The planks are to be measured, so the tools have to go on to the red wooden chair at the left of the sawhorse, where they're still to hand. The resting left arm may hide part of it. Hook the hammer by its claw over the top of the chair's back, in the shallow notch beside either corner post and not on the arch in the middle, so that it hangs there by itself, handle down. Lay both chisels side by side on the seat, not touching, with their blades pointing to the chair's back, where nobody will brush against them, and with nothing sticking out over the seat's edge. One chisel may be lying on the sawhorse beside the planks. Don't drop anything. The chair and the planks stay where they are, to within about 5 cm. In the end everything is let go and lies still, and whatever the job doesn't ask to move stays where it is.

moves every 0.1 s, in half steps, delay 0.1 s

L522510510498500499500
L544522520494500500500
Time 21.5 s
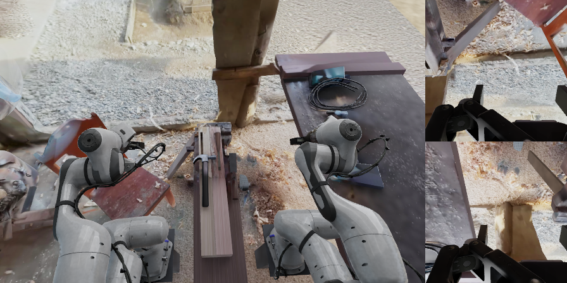C557 R601712387498589545400500495089e592665239 L410709379496588548400497498089e430665231

L584540537487498500495
L617552555484496496495
L643564572482496495492
L654572581479496494500
L660572588477496494494
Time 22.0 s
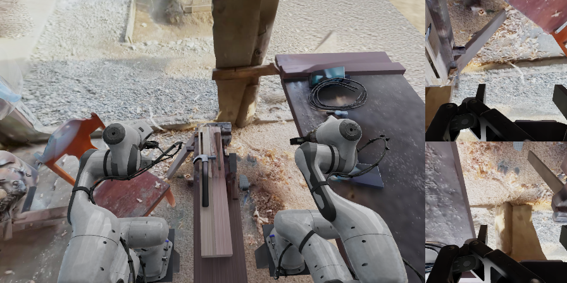C557 R601712387498589545400500495089e592665239 L428719385496591540400496499081e429657241

L664570593475494495500
L667570596475494495493
L669572598475494493500
L672574599474494491494
L674574598474494491500
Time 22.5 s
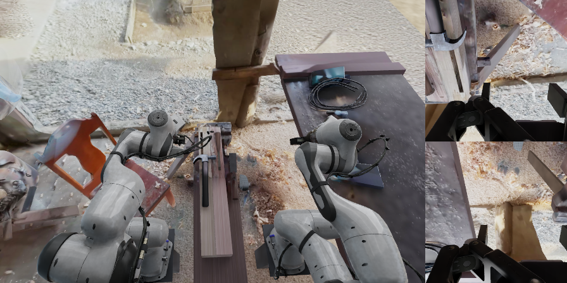C557 R601712387498589545400500495089e592665239 L456732397495596527400495498073e432643267

L675574598474494491494
L674576598475494493500
L670576599474494495493
L665576599474494495500
L655572593474494497495
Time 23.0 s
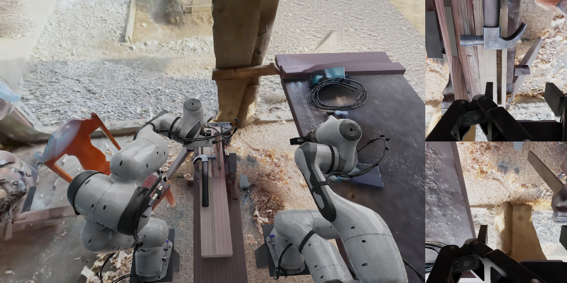C557 R601712387498589545400500495089e592665239 L486746411499599513400499498064e436641302

L647566587474494497500
L620552573479494498500
L598540562483494499500
L561520544488494502500
L534504530495496504500
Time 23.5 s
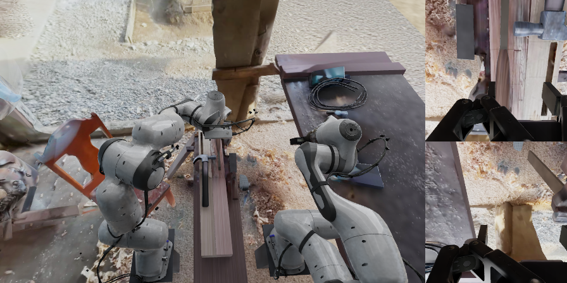C557 R601712387498589545400500495089e592665239 L507758422501600501400501497062e439648328

L516492518497496505500
L505486511
L502486506
L501488504
L501490504
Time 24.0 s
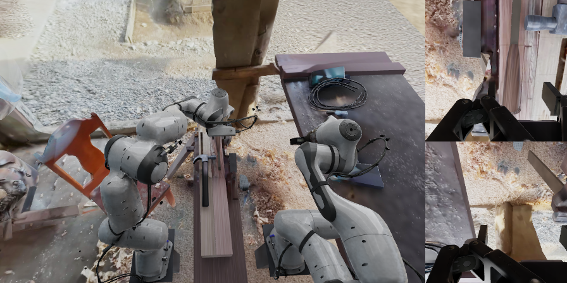C557 R601712387498589545400500495089e592665239 L509758423501600500400501496062e440651333

L501492504
L501492504
L499492504
L499492504
L499492504
L499492504
L499492504
L501492504
L503496503
hold
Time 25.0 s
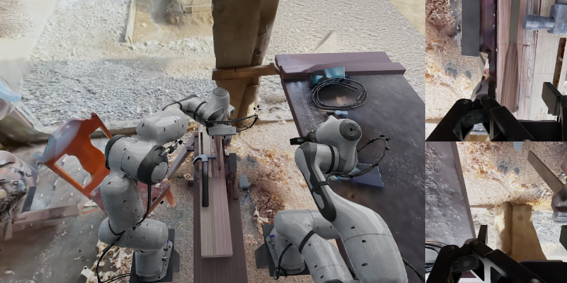C557 R601712387498589545400500495089e592665239 L509757424499600500400499495062e441651333

hold
hold
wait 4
L500520500
L500540500
L502566499499502498500
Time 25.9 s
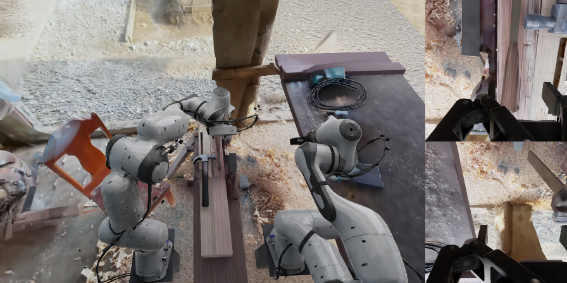C557 R601712387498589545400500495089e592665239 L509758424499600499400499495062e441652335

L502586499
L504596501503504497500
L504600501505504496500
L504588501505504496500
L504576501505502496500
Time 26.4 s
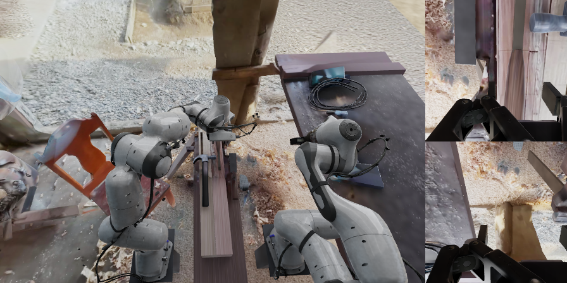C557 R601712387498589545400500495089e592665239 L509775423498600497400498497062e442657340

L503546503505502496500
L503524503505500496500
L501508504505500496460
L501500504507500496460
L501498504507500496460
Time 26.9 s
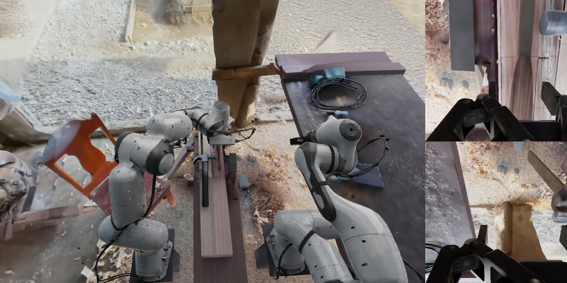C557 R601712387498589545400500495089e592665239 L509780423498600497400498498049e443659343

L501498504507500496460
L499500502506500498461
L501500502506500498471
L501500502506500498471
L501500502505500496471
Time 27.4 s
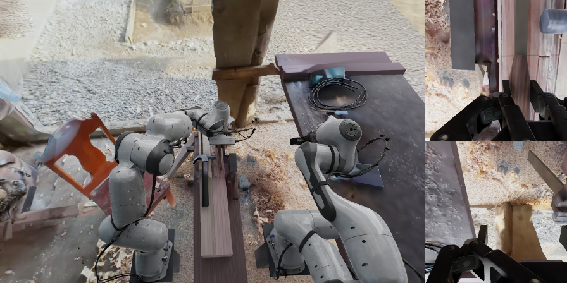C557 R601712387498589545400500495089e592665239 L510780424499600498400499498029e443659343

L501500502505500496490
L501500502505500496490
L501500502505500496490
L501500502505500496490
L498474501
L498446499
L483404491502506499490
L468366483502512499490
L416376458498536501490
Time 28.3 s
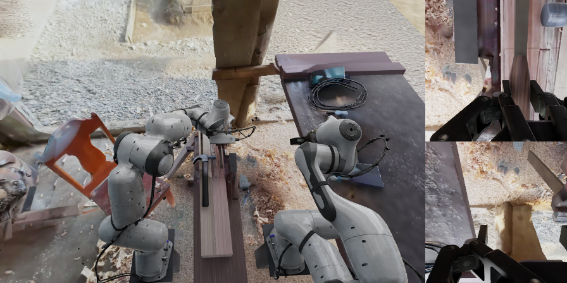C557 R601712387498589545400500495089e592665239 L510773426500600501400500499029e441656339

L369402433496558501490
L330442413494572502490
L311472400495578504490
L311484398496582501490
L320488400500584500490
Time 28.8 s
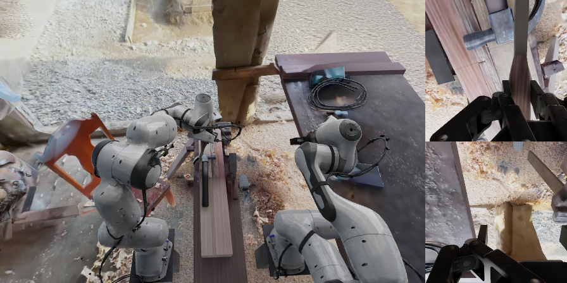C557 R601712387498589545400500495089e592665239 L480763416499600499410500543029e435645320

L323486403501584498490
L323486405503584497490
L324492409503584497490
L327500410504584499490
L334514412503584497490
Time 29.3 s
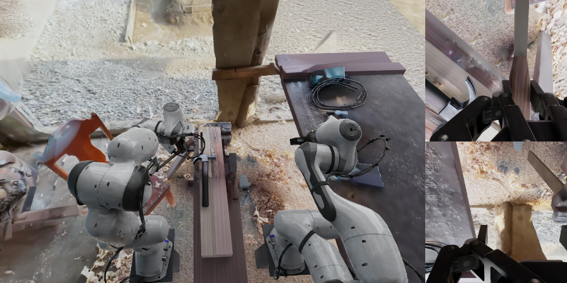C557 R601712387498589545400500495089e592665239 L449764403499600498439500579029e431640304

L341524414503584497490
L346538419503582495490
L349550422503582497490
L353562427503580497490
L353572429502578499490
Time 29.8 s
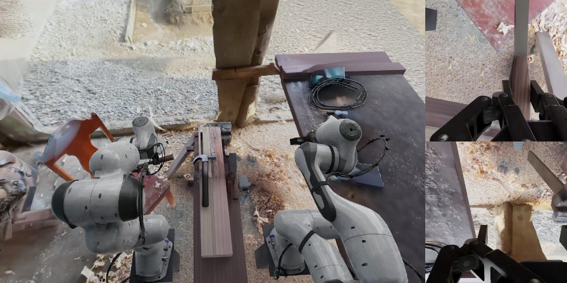C557 R601712387498589545400500495089e592665239 L418773390500600500484500599029e428638297

L355580433500578500490
L356586437500578500490
L357596443498578501490
L356602445498576501490
L369620452498570501490
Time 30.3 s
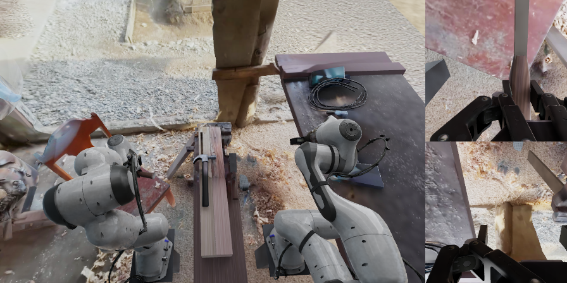C557 R601712387498589545400500495089e592665239 L391788378500600502529498596029e420640304

L379636457496564501490
L409660469496548501490
L432680483496538499490
L462690499496524499490e373624668
L484696509497514497490
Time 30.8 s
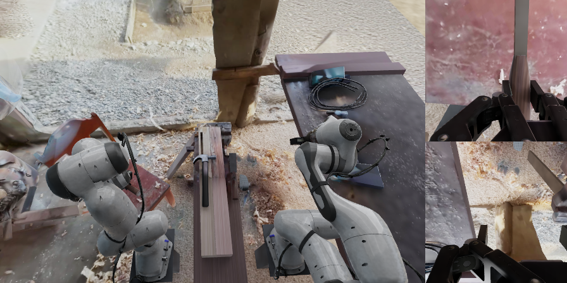C557 R601712387498589545400500495089e592665239 L373812370498600501555500583029e407650326

L496674516498508494490
L501652518498504494490
L502612520
L500578521
L501554518
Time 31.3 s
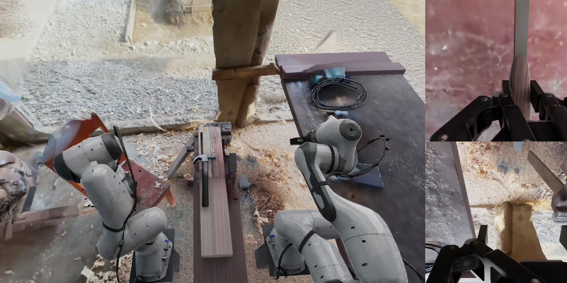C557 R601712387498589545400500495089e592665239 L373838370499600499558501581029e393669345

L501540516
L502526514
L503516511
L505510509
L505506509
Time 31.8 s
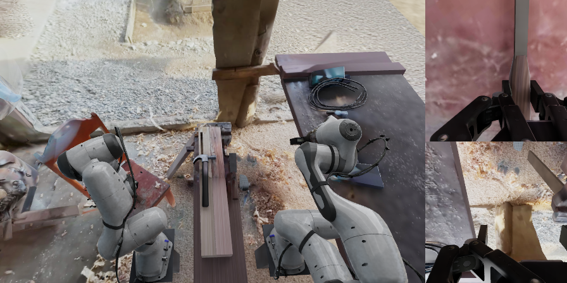C557 R601712387498589545400500495089e592665239 L372842371499600499558501581029e390674349

L507504508
L507504508
L507504508
L507504508
L507504508
L504504507
L503504503
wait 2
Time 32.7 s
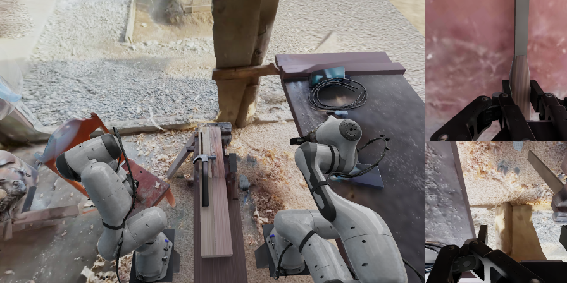C557 R601712387498589545400500495089e592665239 L373842372500600500558500581029e390674348

hold
hold
L500504500500500500525
L500504500500500500525
L500504500500500500525
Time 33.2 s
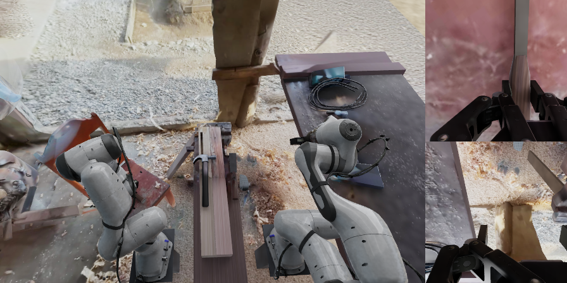C557 R601712387498589545400500495089e592665239 L373842372500600500558500581041e389674348

L500504500500500500518
L501502498500500500509
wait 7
L499472498
L501446498
L501396498
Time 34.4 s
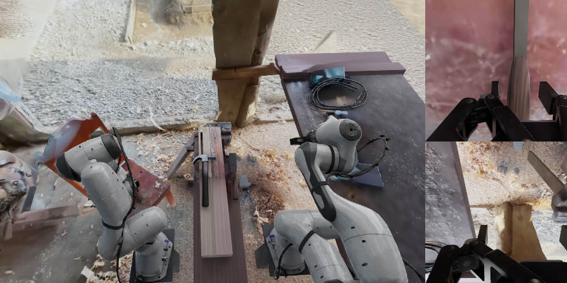C557 R601712387498589545400500495089e592665239 L373842372500600501558500581054e391672346

L503352495
L523312487498494499500e582338356
L542288481498486499500e606328324
L576290469498468499500
L604302458498456501500
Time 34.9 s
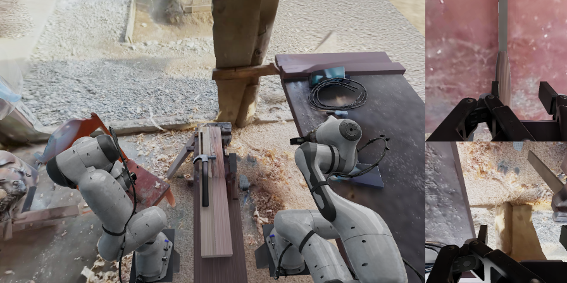C557 R601712387498589545400500495089e592665239 L375817376500600503554497584054e401655331

L636322453501444502500
L655340452503438503500
L663350451503432503500
L663356451503430503500
L657358453506428505500
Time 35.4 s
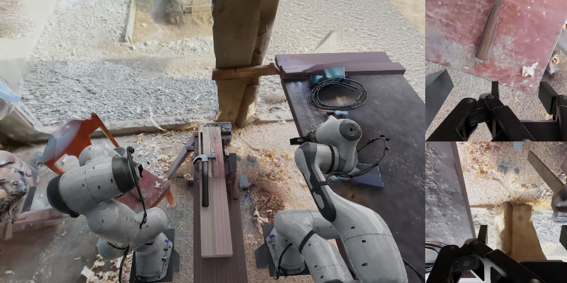C557 R601712387498589545400500495089e592665239 L403789373497600504516496599054e427641297

L655360453508428506500
L656370457508428506500
L659380461508428506500
L666396467510428505500
L672410474509428503500
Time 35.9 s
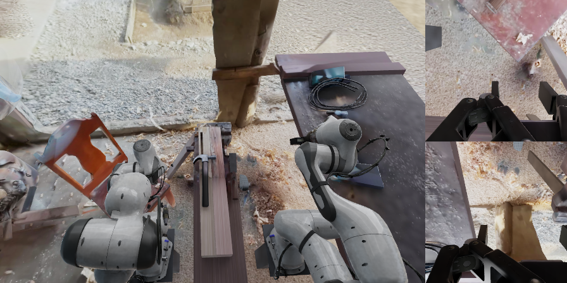C557 R601712387498589545400500495089e592665239 L429770370491599506477492597054e443644268

L681428483507430502500e521542416
L689440489506430500500e518524461
L695458496504432499500
L701470500501432498500
L706482503499434496500
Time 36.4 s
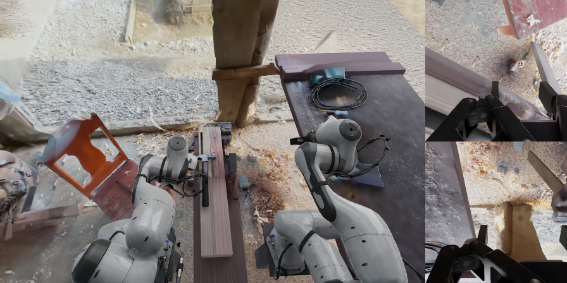C557 R601712387498589545400500495089e592665239 L461759370484598511440481577054e450650257

L706488505496434495500
L709490508496434493500
L711488508496432493500
L711486508496434493495
L707482509494434495495e553492622
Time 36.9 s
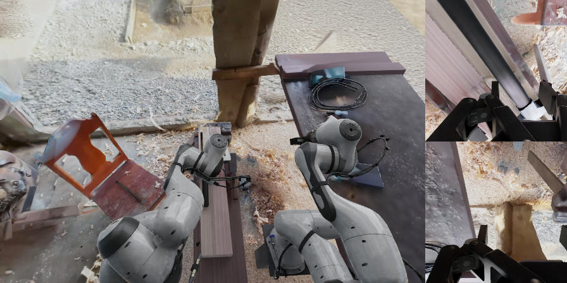C557 R601712387498589545400500495089e592665239 L497759373480598510414478546054e460650268

L703478510495434497495e569510611
L703474510495434497500
L680508509498440499500
L660546504498444501500
L599596497497462503500
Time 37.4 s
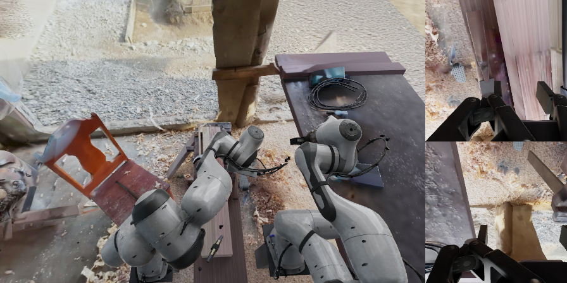C557 R601712387498589545400500495089e592665239 L533761377482598502402482508049e476656283

L549634496498476507500
L515630495498488509500
L508610500502492506500
L513566500e545550489
L516532499
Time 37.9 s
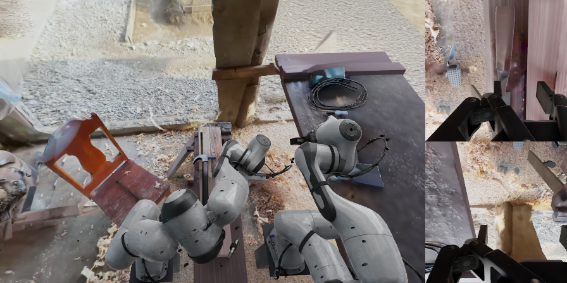C557 R601712387498589545400500495089e592665239 L534780376477597500403477500049e487665286

L520510496
L524500495
L524496495498502494500
L524496495498502494500
L522496496498502494500
L522498496498502494500
L522498496498502494500
L522498496498502494500
L522498496
L522498496
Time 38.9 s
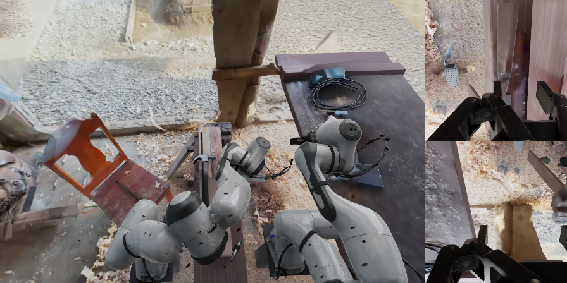C557 R601712387498589545400500495089e592665239 L534782376477597500403477499049e489668285

L518498497
L510498497
L504500499
hold
hold
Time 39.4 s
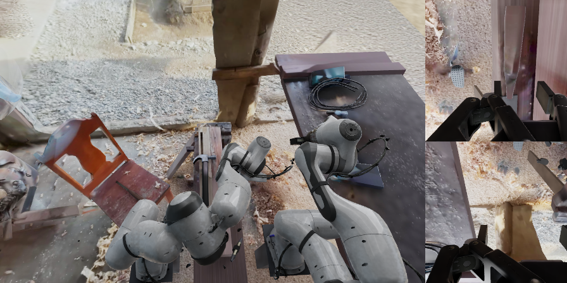C557 R601712387498589545400500495089e592665239 L537781376480598499402480500049e489668285

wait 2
L494518500
L491538498
L487562500
L484582501501502502500
L482596501
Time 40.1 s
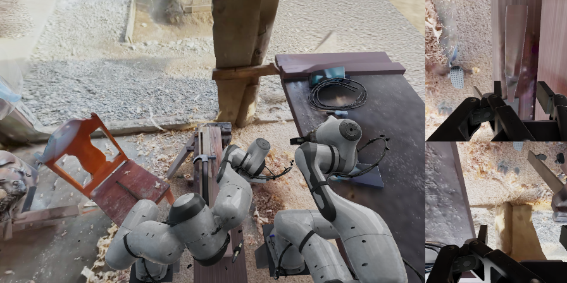C557 R601712387498589545400500495089e592665239 L536787376479598500402479501049e492671285

L480598502
L482586501
L485574500
L491546498
L498526499
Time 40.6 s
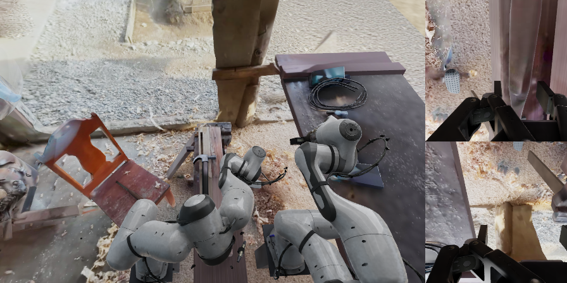C557 R601712387498589545400500495089e592665239 L533803377477597500403477501049e496678286

L501510498499502496460
L503504495499502496460
L503502495499502496460
L502502493499500496464
L502502493499500496472
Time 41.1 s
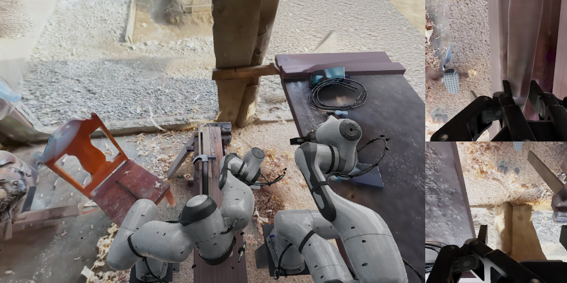C557 R601712387498589545400500495089e592665239 L533803377477597501403477502028e497679286

L502502493499500496472
L502502493499500496472
L502502493
L502502493
L502502493
L502502493
L504476493
L507448494
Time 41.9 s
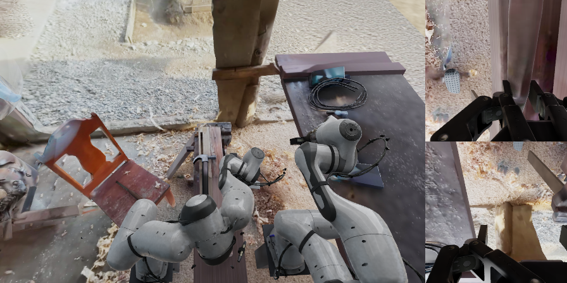C557 R601712387498589545400500495089e592665239 L533803377478598501402478502028e496677286

L508398493
L508350493e453434475
L503302491e436418469
L497276482494496502490
L442306480494486500490
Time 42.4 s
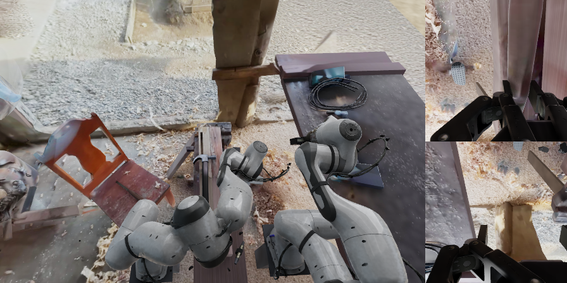C557 R601712387498589545400500495089e592665239 L536778379481598504402481504028e488668282

L385344480495476497490
R475510499498500501500 L325410479494468495490
R449520498494500500500 L289462473492466494490
R405536497489500499495 L278496469493464492490e403436456
R369550495484502501495 L279510472497466489490e417454454
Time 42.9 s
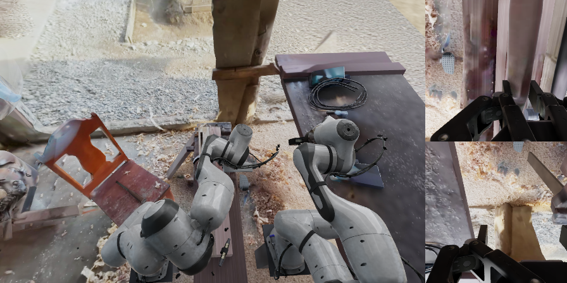C557 R597714387499590543400501495089e593664240 L509763380485599501402485487028e475656277

R342562495480504502492 L284512477498468488490
R329568495478504502500 L294508482500470487490
R325570494478504502494 L298506489502470487490
R322570497478504502500 L302502493504470486490
R319566502478504502494 L301504499507468488490
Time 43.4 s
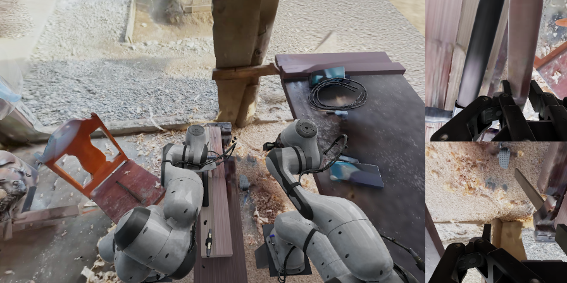C557 R567726384500595532400502495078e593657247 L468767378492600496406492467028e465650274

R316566505476504503500 L302508501507466489490
R312566508476504503493 L306522506508464491490
R311568509474504504500 L307534512506462492490e465470577
R307570510474504504494 L316552520504462493490e435458618
R304570509475506506500 L323568524502460491490
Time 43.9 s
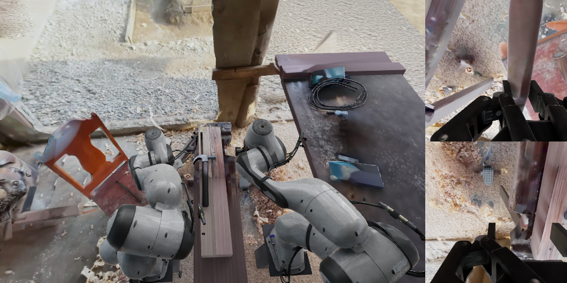C557 R533739383502598519400503495069e587645269 L426775379496600500418497443028e456646286

R302572507473506506493 L330586532500460492490
R304572507473506506500 L336598539497458490490
R317568511474506504494 L354618544499458490490
R332564517478506502500 L371632557502458487490e108532613
R361552519482506501500 L402648565508462485490e122572599
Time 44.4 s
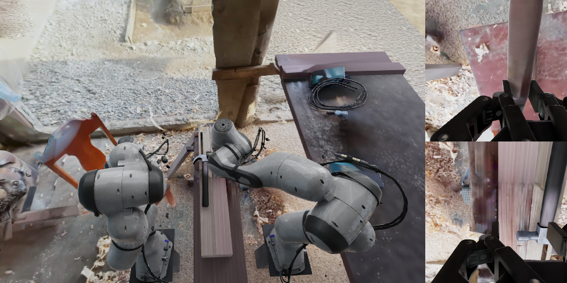C557 R504750381501600507400501496061e580640294 L397790380494600497429493430028e432642308

R406534520486504502500 L427638557509468487490e186584582
R426526518488504502500 L424684539505468488490e216624612
R455512516494504500500 L441722520499474490490e265652643
R472504511 L458748506496480493490e320674673
R485498505 L473736500493486496490e380670672
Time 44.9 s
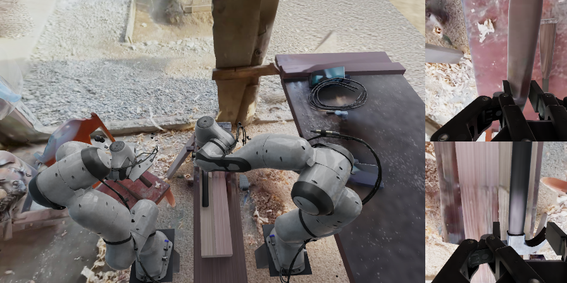C557 R490757383499600500400499497061e575641313 L389815386501600503439503421028e393655324

R494494502 L477706501492492500490e434654657
R499494502 L476644509493496504490
R502494501 L466586519497498509490
R504496501 L459544523500498513490
R504498501 L454524520502498514490
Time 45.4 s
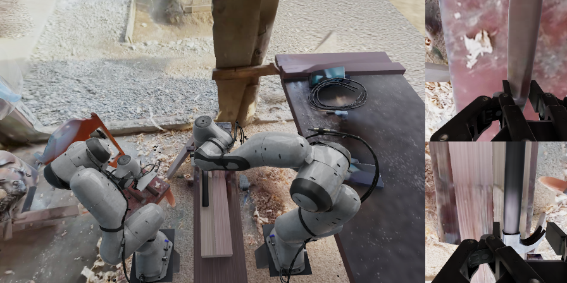C557 R489756383499600500400499497061e575641314 L391840386505600499441503419028e381675342

R504498501 L456510513502498512490
R504498501 L459504508500498513490
R504498501 L459504508499498511490
R504498501 L459504508499498511490
R504498501 L459504508499498511490
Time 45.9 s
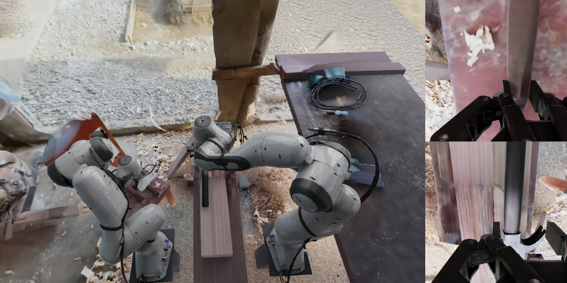C557 R489756383500600500400500498061e575641314 L391841386505600500441503419028e382676344

L459504508499498511490
L459504508499498511490
L459504508499498511490
L459504508499498511490
L459504508499498511490
R499522482 L459500508499498511490
R498542465 L459496508499498511490
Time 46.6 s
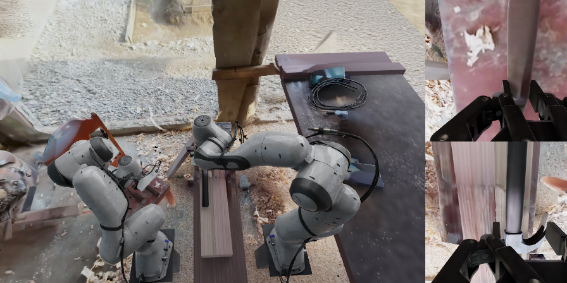C557 R490756383500600500400500498061e575642315 L391841386505600500441503419028e382676344

R497574442 L459496508499498511490
R495598426 L459496508499498511490
R495608435 L459498508499498511526
R495610449 L459500508499498511526
R498600471504498505500 L459500508499498511526
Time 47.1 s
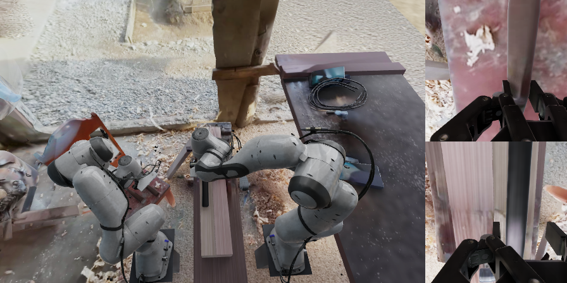C557 R489772372503600499400503498061e573643319 L391841386505600500441503419040e382676344

R496592487502500506500 L462500505499498511519
R496564495502500506500 L465500502497498509509
R496540499 L466500500497498509500
R496520499502500506460 L466472500497498509500
R496508499504500505460 L466444500497498509500
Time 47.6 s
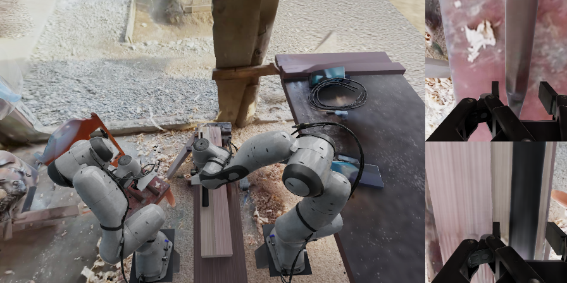C557 R489782371502600498400502498054e571645326 L390840388505600501441504419054e382674341

R496504501504500505460 L466400498497498509500
R496504501503500503460 L461360489495500512500
R498504501503500503460 L460328477493500512500
R498504499503500503470 L460312464492502515500
R498504499503500503470 L463310455488504516500
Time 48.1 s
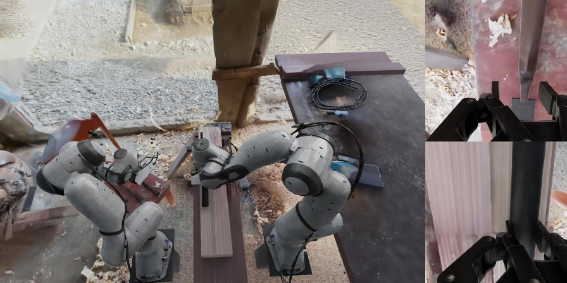C557 R489782371502600498400501498030e571646326 L390822394507600505443508418054e384664331

R498504499503500503470 L469314445486504517500
R498478499 L477322444486510515500
R498452499 L483328443485514513500
R498408501503498503490 L492338444485524513500e790418438
R499408502505496503490 L491384442483522513500e748446463
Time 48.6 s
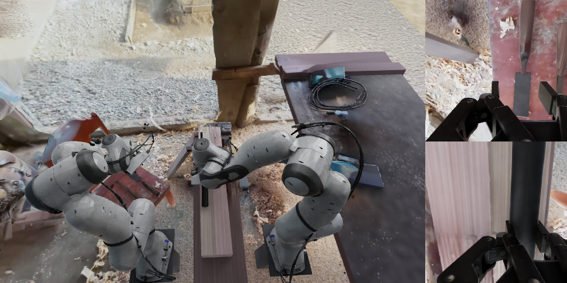C557 R489780371501600497400501499030e572645324 L390791394509599506439510421054e404646312

R501374504507492502490 L503376455486528510500e751470460
R501362518507468502490 L524360474490540507500
R502352533505444503490 L540342488492550500500
R500368548505424503490 L556338504494562495500
R499390559503414503490 L568340511497570489500
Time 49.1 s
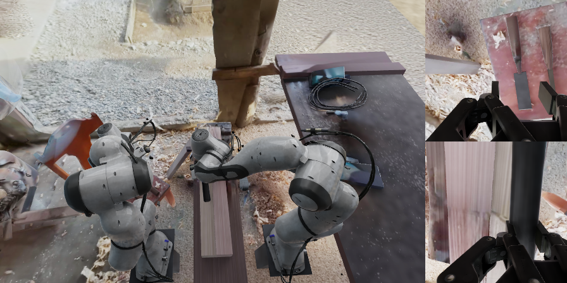C557 R488762374501600499402501478030e574642315 L396771392510599499421507439054e434640306

R498412563503410503490 L579356514497574484500
R496424564502408501490 L583372513496576478500
R494432564510406499490 L588382513495576476500e500496473
R493434567518406499490 L588386513494576475500
R491440567528408496490 L586386514494576475500
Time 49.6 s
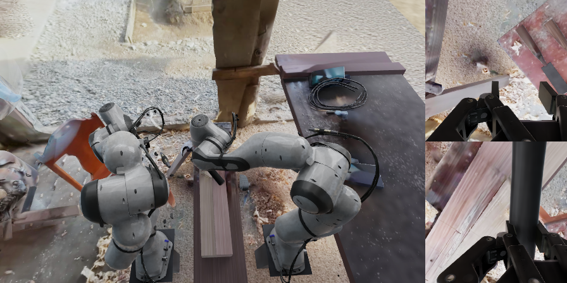C557 R488751384502600503429504430030e575641313 L411751396518598493403517482054e443641300

R489442568538412495490 L582388515493578475500
R489446568551418495490 L580390516491578476500
R488446564560422499490 L575392515491578478500
R494450556568428498490 L574392516489578478500
R499452546575430498490 L571392514489580478500
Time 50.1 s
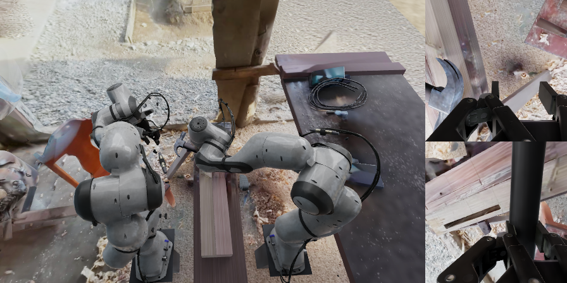C557 R485747397497594533474531409030e575641310 L430732402525595481411531534054e438640302

R504452543577434498490 L572392516489580478500
R508452541577436500490 L572392516489580478500
R509450537568450503490 L572394518489580478500
R507456525555458502490 L545422510490556486500
R502458520549464502490 L545424512490556486500
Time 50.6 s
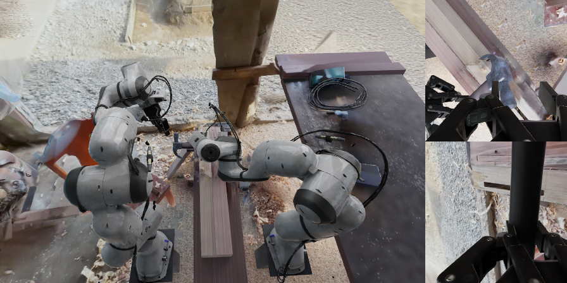C557 R486745405483576563503564423030e576640306 L445718406526592469437540567054e430640309

R498460515543468504490 L521444502489538491500
R494458514541468504490 L542466500489536493500
R489456514533472505490 L526478496489524499500
R485452519537468506490 L546492494489528499500
R480452518535470506490 L558514491490520503506
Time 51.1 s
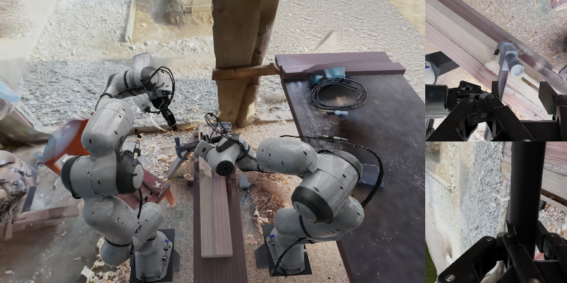C557 R487744408468558575518581445030e576640307 L456715408525589463457545578054e423643317

R480456518535470506490 L570534491490514503506
R482462516525480505490 L563544494492506507507
R480466508514490504490 L553548497494500508500e502510527
R480470502507496504490 L526534496495498510500e505506517
R482470501506498505490 L503520495497496511500
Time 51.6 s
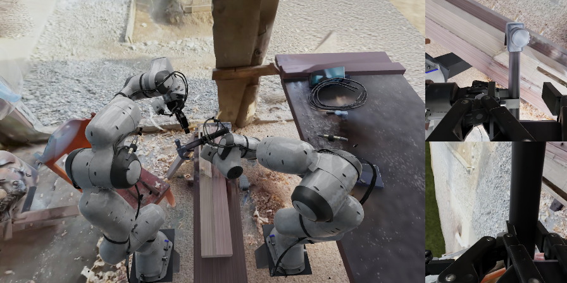C557 R487742410461550577523587456030e576640307 L469722408525588459463548580062e421644322

R485472500506498505490 L484504496497496511500
R488472502506498505490 L478498496500496513500
R488472502505498503490 L478496496500496513500
R488472502 L480494496500496513500
R488472502 L479494494498496513500
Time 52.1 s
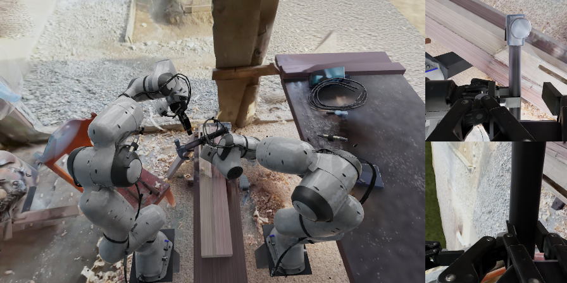C557 R486742410460549577523587456030e576640307 L470723408526587459463548580062e421645323

R488472502 L479494494498496513500
R488474502 L479494494498496513500
R488474502 L479494494498496513500
R490476501 L479494494498496513500
R494478500 L481492493499496511500
R496480501 L486490494498498507500
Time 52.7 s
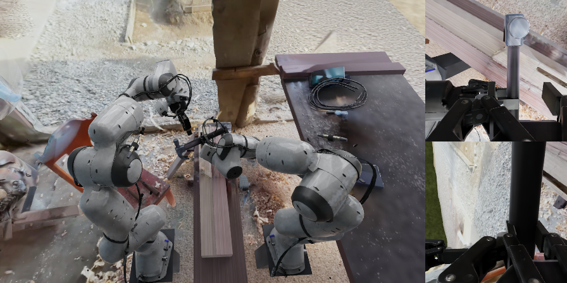C557 R485741410459548577522587457030e576640307 L469724408523588459460547579062e422645323

R498482501 L488488493
R500484500 L489490493
R500486500 L491490490
R500486500 L493490490
R502486499 L493490490
R502488499 L493490490
R502488501 L493490490
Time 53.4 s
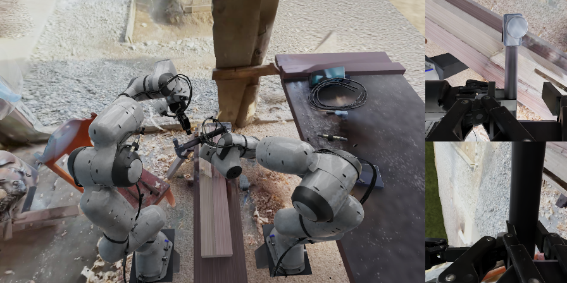C557 R484740410459548577522588457030e576640307 L469724408523588459460547578062e422645323

R502488501 L493490492
R502488501 L494492495
R502488499 L497496497
R502488499
R504490499
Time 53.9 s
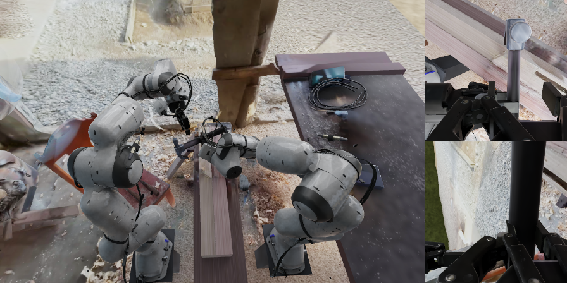C557 R484740410459548577522588458030e576640307 L468722408522588459459547578062e422645323

R504490499
R504490499
R504490499 L505524488
R504490499 L512544478
R504490499 L519570465
R503492497 L526586461
R503494497 L528588460
R503498497 L528582462505500496500
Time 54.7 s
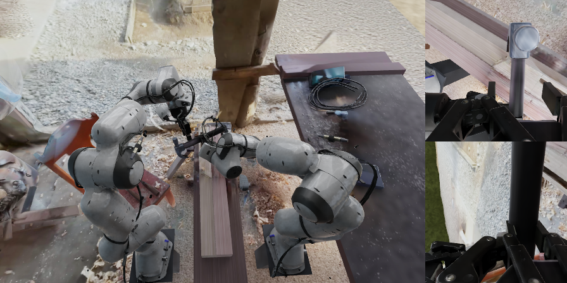C557 R484738411459547578522588459030e576640306 L469732402520587456458549577062e423644321

R503502497 L521558473507500496500
R503504497 L514534485509500495500
R503504497 L511518495509500495460
R503504497 L511510501508500493460
R503504497 L509508503507500494460
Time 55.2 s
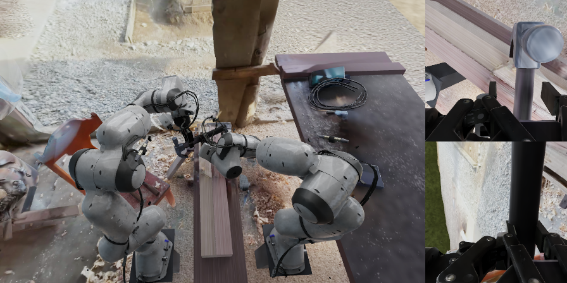C557 R484738411459547578522588459030e576640306 L471738399519588456458548577049e425643320

R503504497 L511510503506500492460
R503504497 L511510503506500492461
R503506497 L512508498504500493471
R503506497 L515508495504502493477
R503506497 L515508495504502493477
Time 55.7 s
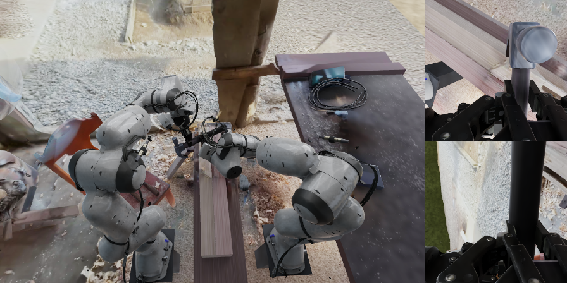C557 R485738410459547578522588459030e576640305 L470738400519588457457547577023e425643319

R503506497 L515508495504502493477
R503506497 L515506495504502493490
R503506497 L515506495504502493490
R503506497 L513506496504502493490
R502504499 L513504496504502493490
R502502499499502502533 L514502498504502493490
R502502499499502502533 L512502498504502493490
R502502499499502502533 L512502498502502493490
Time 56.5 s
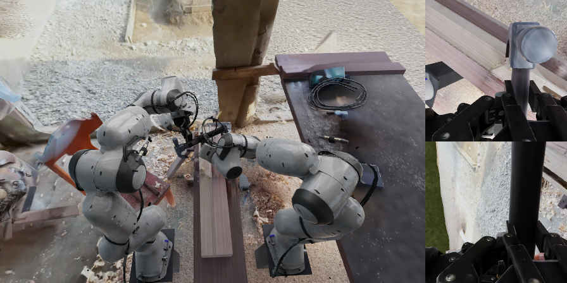C557 R485738410459547578521588459038e576640305 L471739399520588457458547578023e426643319

R502506499500500500525 L513500500505500494490
R501510498499500498516 L511496503505500494490
R503514497497498497507 L511494507505500494490
R503518495 L511490509505500494490
R503518495 L511490509505500494490
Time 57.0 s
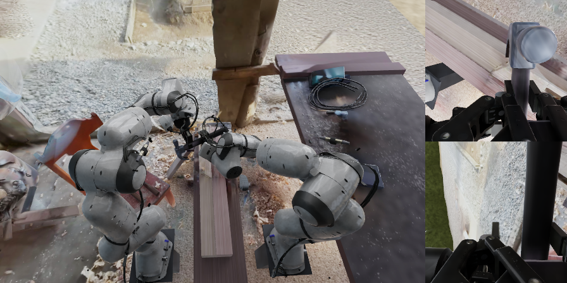C557 R485736411459545579520589459063e576640304 L471740398520588457458548577023e426643319

R503518495 L511490509505500494490
R503518495 L511490509505500494490
R503518495 L511490509505500494490
R503518495 L511490507505500494490
R501518496 L506490507
R510506478 L491500526
R520496461 L476510545
R535478437 L443516569505508509490
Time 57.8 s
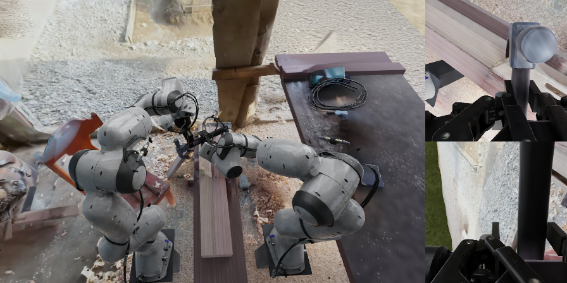C557 R485737408458548577521588457063e576640299 L471740400520589459459546579023e424644320

R549460419 L415520586507516517490
R558446407 L386506574512530534490
R564440401506504498500 L373490551514540548490
R562446413508506500500 L363474524516550560490
R559456426508506500500 L360458506518554568490
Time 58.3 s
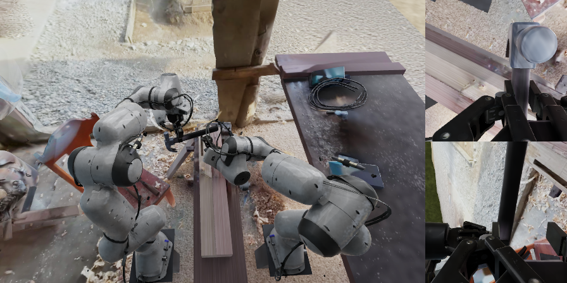C557 R490729395457549576523587457063e578641283 L452742410495594466465530589023e423644322

R546474453506506500500 L353448496521556571490
R534492475502506499500 L344444488522556575490
R524504491500506500500 L337444486525558576490
R516512497 L333446487527558577490
R513516500 L329446487527560577490
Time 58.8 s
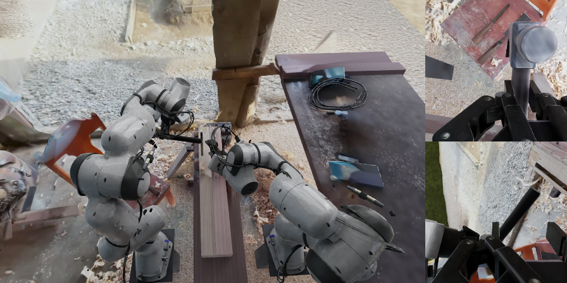C557 R495723389458546578522589460063e580645269 L428736412450586488490507599023e432641310

R511516501 L328444485528560579490e585496353
R509516502 L330440482526560580490e580504357
R508514500 L338438482525560578490
R508514500 L349438483527560575490
R508514500 L357438484527560575490
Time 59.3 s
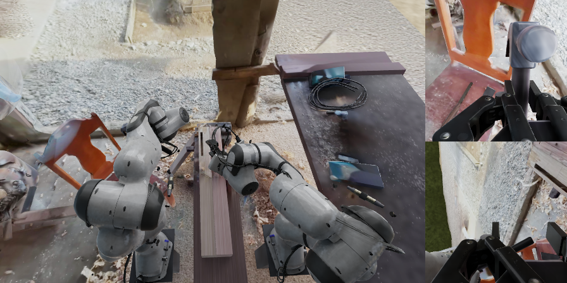C557 R495724389458546578522589460063e580645268 L397729412419554524525495597023e444640292

R508514500 L360444486526558572490
R508514500 L364448491525556568490
R508516500 L375464508520548554490
R506514500 L385476526517540543490
R504510501 L397492547512530528490
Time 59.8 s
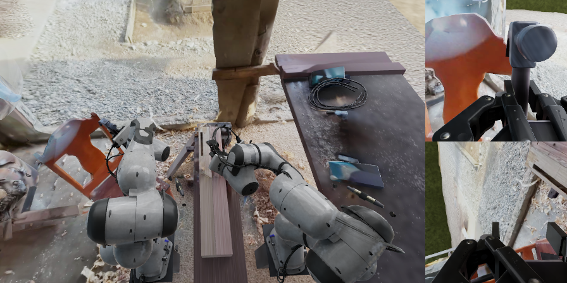C557 R496725388458547578521588458063e580645268 L371722410417515554554499584023e450642288

R502506501 L407506567509522516490
R501504502 L416516584507514508490
R501504502 L419522599507510502490
R501504502 L427522597506508500490
R501504502 L431522592506506498490
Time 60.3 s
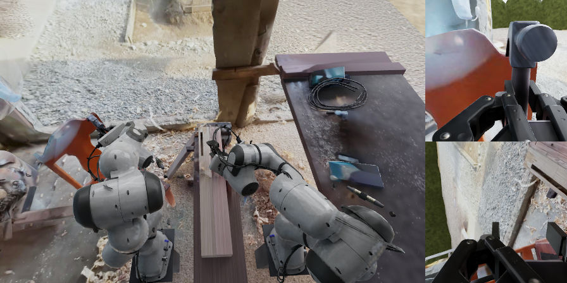C557 R496725388459547578521588458063e580645268 L355724418420508559559502580023e438640299

R501504502 L455516572506506500490
R501502504 L475506556504506501490
L494498542505508503490
L502490533504508505490
L504484528504508507490
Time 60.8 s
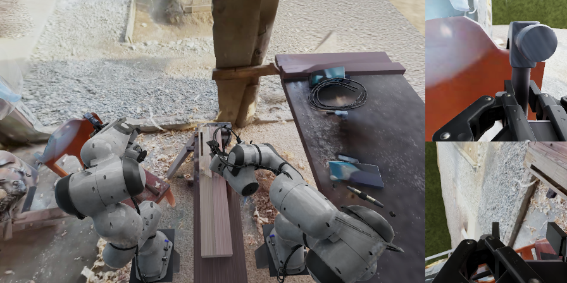C557 R496725388459547578521588458063e580645268 L349728424420510559559500581023e427640306

L503484524504506507490
L503484524504506507490
L503484524504506505490
L503486524504506505490
L503486524504506505490
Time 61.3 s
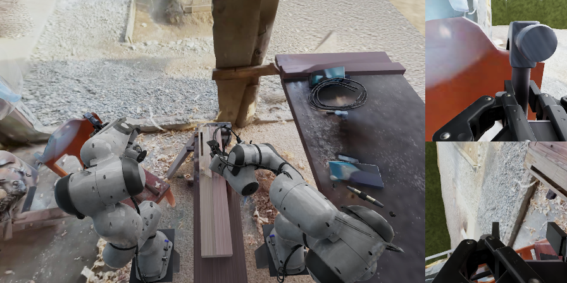C557 R496725389459547578522588458063e580645269 L349728424420510559559500581023e427640306

L503486524504506505490
L503486524504506505490
L503486524504506505490
L504488522504506505490
L505494515503504503490
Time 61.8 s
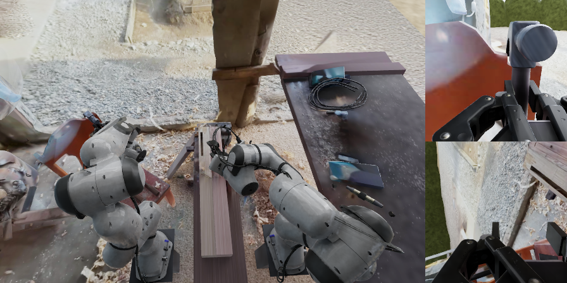C557 R496726389459547578522588458063e580645268 L349726425421508560561500580023e426640307

L503500510
L502502506
hold
hold
hold
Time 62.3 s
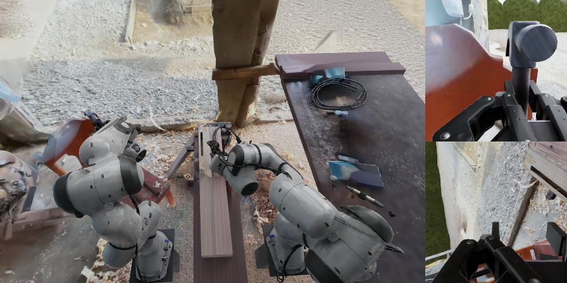C557 R496725389459547578522588458063e580645268 L349726427421507561561500579023e425640307

hold
hold
hold
hold
hold
L496502501
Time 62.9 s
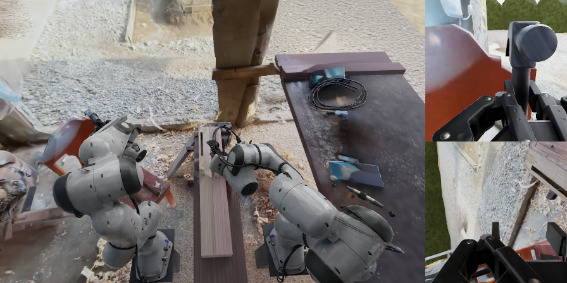C557 R496725389459547578522588458063e580645268 L349726427421507561561500579023e425640307

L490506503
L489506503
L487510506
L486510508
L486510508
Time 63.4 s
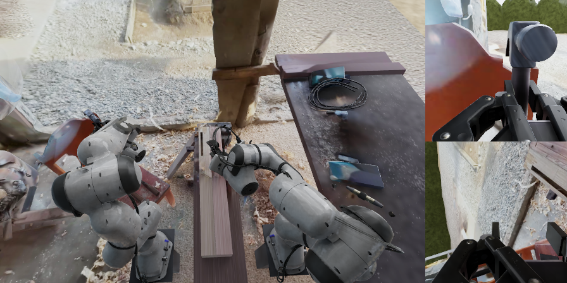C557 R496725389459547578522588458063e580645269 L347727427421507561561500579023e423640308

L484510509
L483510507
L485510507
L483510507
L483512507
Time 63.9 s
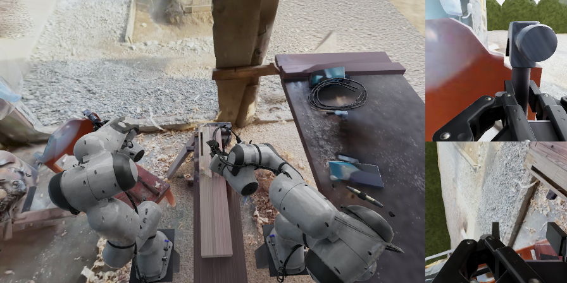C557 R496725389459547578522588458063e580645269 L345728429421507561562500579023e420641310

L483510505
L485514505
L485516505
L489514503
L490514501
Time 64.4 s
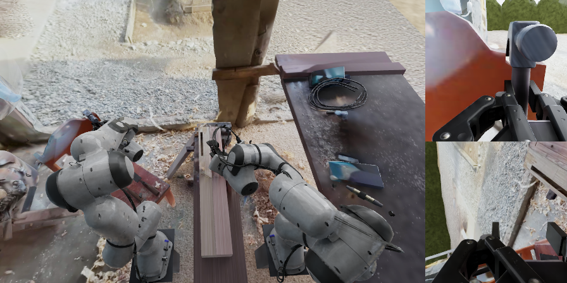C557 R496725389459547578522588458063e580645269 L343731430421506561562500579023e417641312

L492516500
L494518500
L500500500
L500500500500500500490
hold
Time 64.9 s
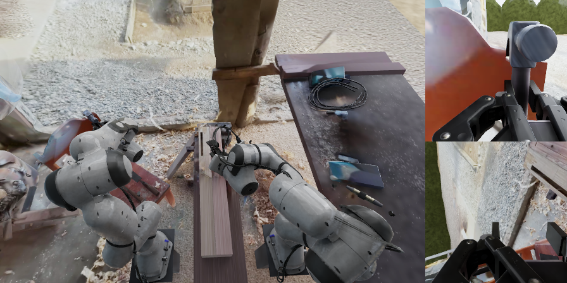C557 R496725389459547578522588458063e580645269 L343731430421506561562500579023e416642313

hold
L502502499
L503502497499500498490
L503508497
L503512497
L503518497
L503524497
L503530497
L501532498
L501534498
L501532496
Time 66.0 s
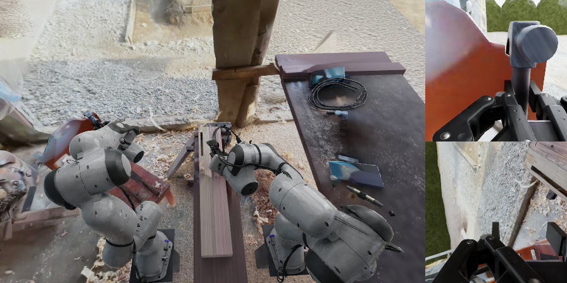C557 R496725389459547578522588458063e580645269 L343734431421505562562500579023e414642314

L501534496
L499532496
L499528496
L501528496496500495490
L501528496496500495490
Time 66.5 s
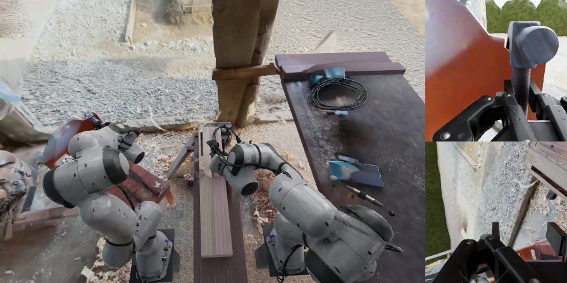C557 R496725389459547578522588458063e580645269 L343735431421504562562500579023e413643315

L501528496496500495490
L499528496496500495490
L501528496496500495490
L501528496496500495490
L501528496496500495490
L498528494496500495490
L499528496496500495490
L501528496496500495539
L501528496496500495539
L501528496496500495539
L500530494496500493530
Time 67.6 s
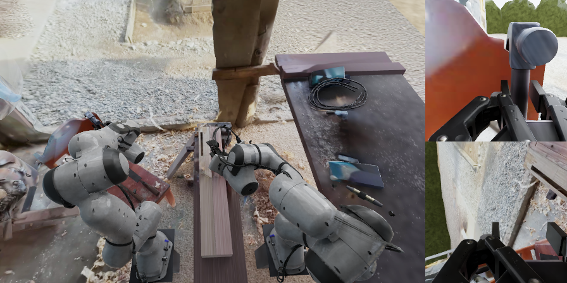C557 R496725389459547578522588458063e580645269 L343734431421504562562500579042e413643315

L502532491494500493520
L502528491494500495511
L502524493496500495500
L502522493496500495500
L502520493
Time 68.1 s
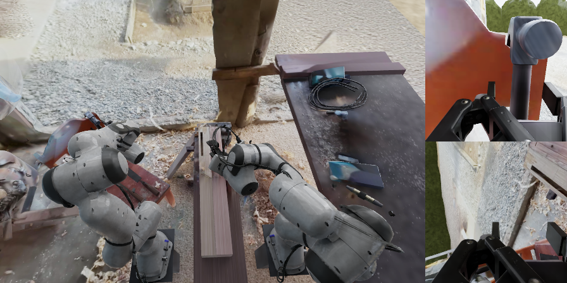C557 R496725389459547578522588458063e580645269 L343736431421505562562500579062e412643316

L502520493
L502520493
L503520495
L505518494
L505514496
L522508483
L539504470
L557500454
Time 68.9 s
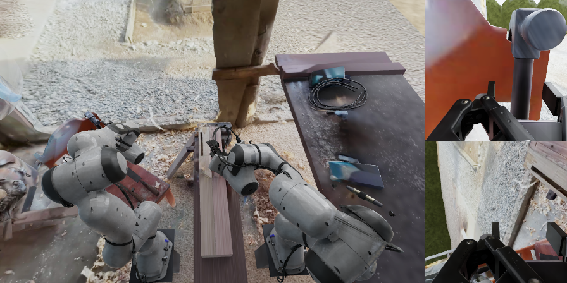C557 R496725389459547578522588458063e580645269 L344738431422506562562499578062e413643315

L569494438
L581480421
L589468413
L597460404
L597456400
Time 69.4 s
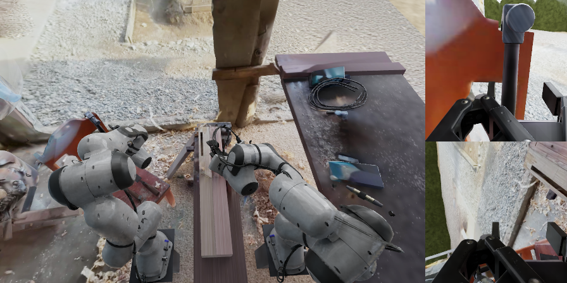C557 R496725389459547578522588458063e580645269 L356738423422508562563499578062e422641310

L584458406
L572460414
L547470434
L527480450
L512490463
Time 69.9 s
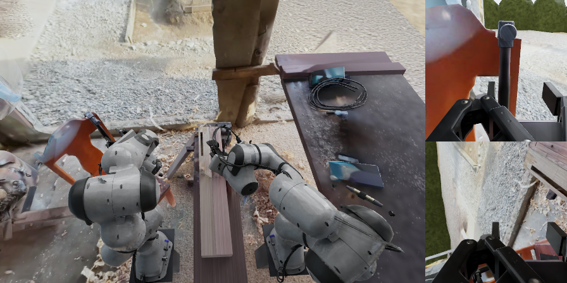C557 R496725389459547578522588458063e580645269 L368732414423506563563500578062e438639299

L506498471
L506502477
L506504479
L506502479
L506502479
L506502479
L506502479
L506502479
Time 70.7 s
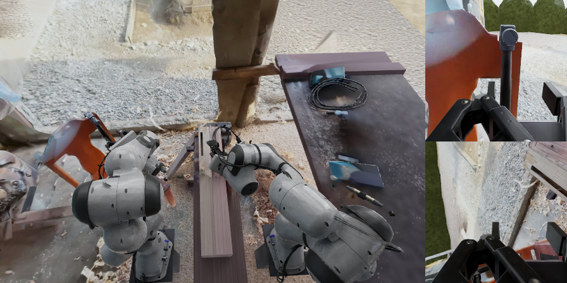C557 R496725389459547578522588458063e580645269 L368732412422506562563500578062e441640297

L507500481
L507498488
L506496492
L503498497
hold
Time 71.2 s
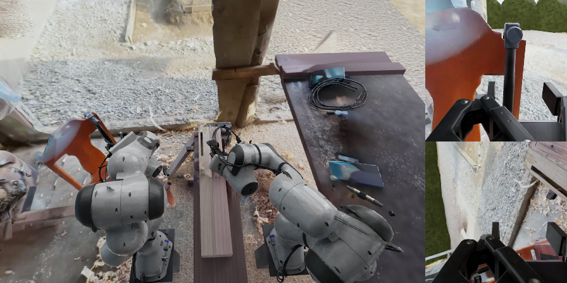C557 R496725389459547578522588458063e580645269 L369732410422507562562500579062e443640295

hold
hold
hold
hold
hold
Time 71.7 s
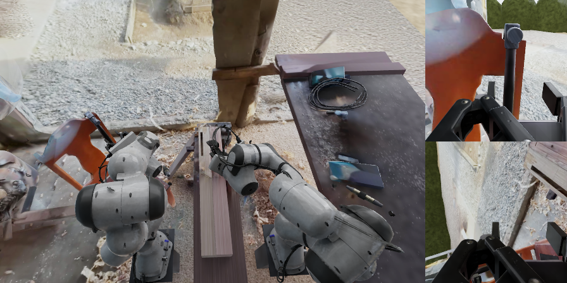C557 R496725389459547578522588458063e580645269 L369732410422507562562500579062e443640295

hold
hold
hold
hold
hold
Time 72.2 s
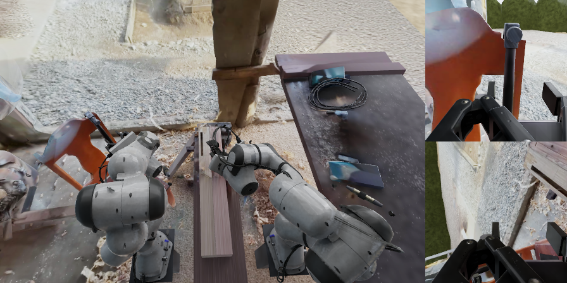C557 R496725389459547578522588458063e580645269 L369732410422507562562499579062e443640295

hold
hold
hold
hold
hold
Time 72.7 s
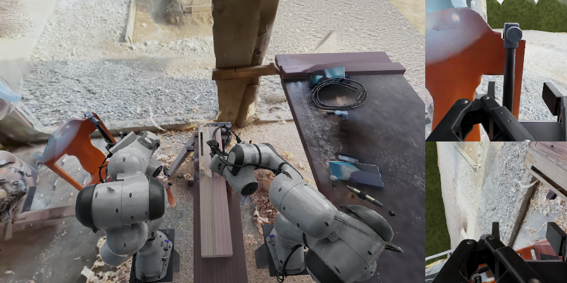C557 R496725389459547578522588458063e580645269 L369732410422507562562499579062e443640295

done
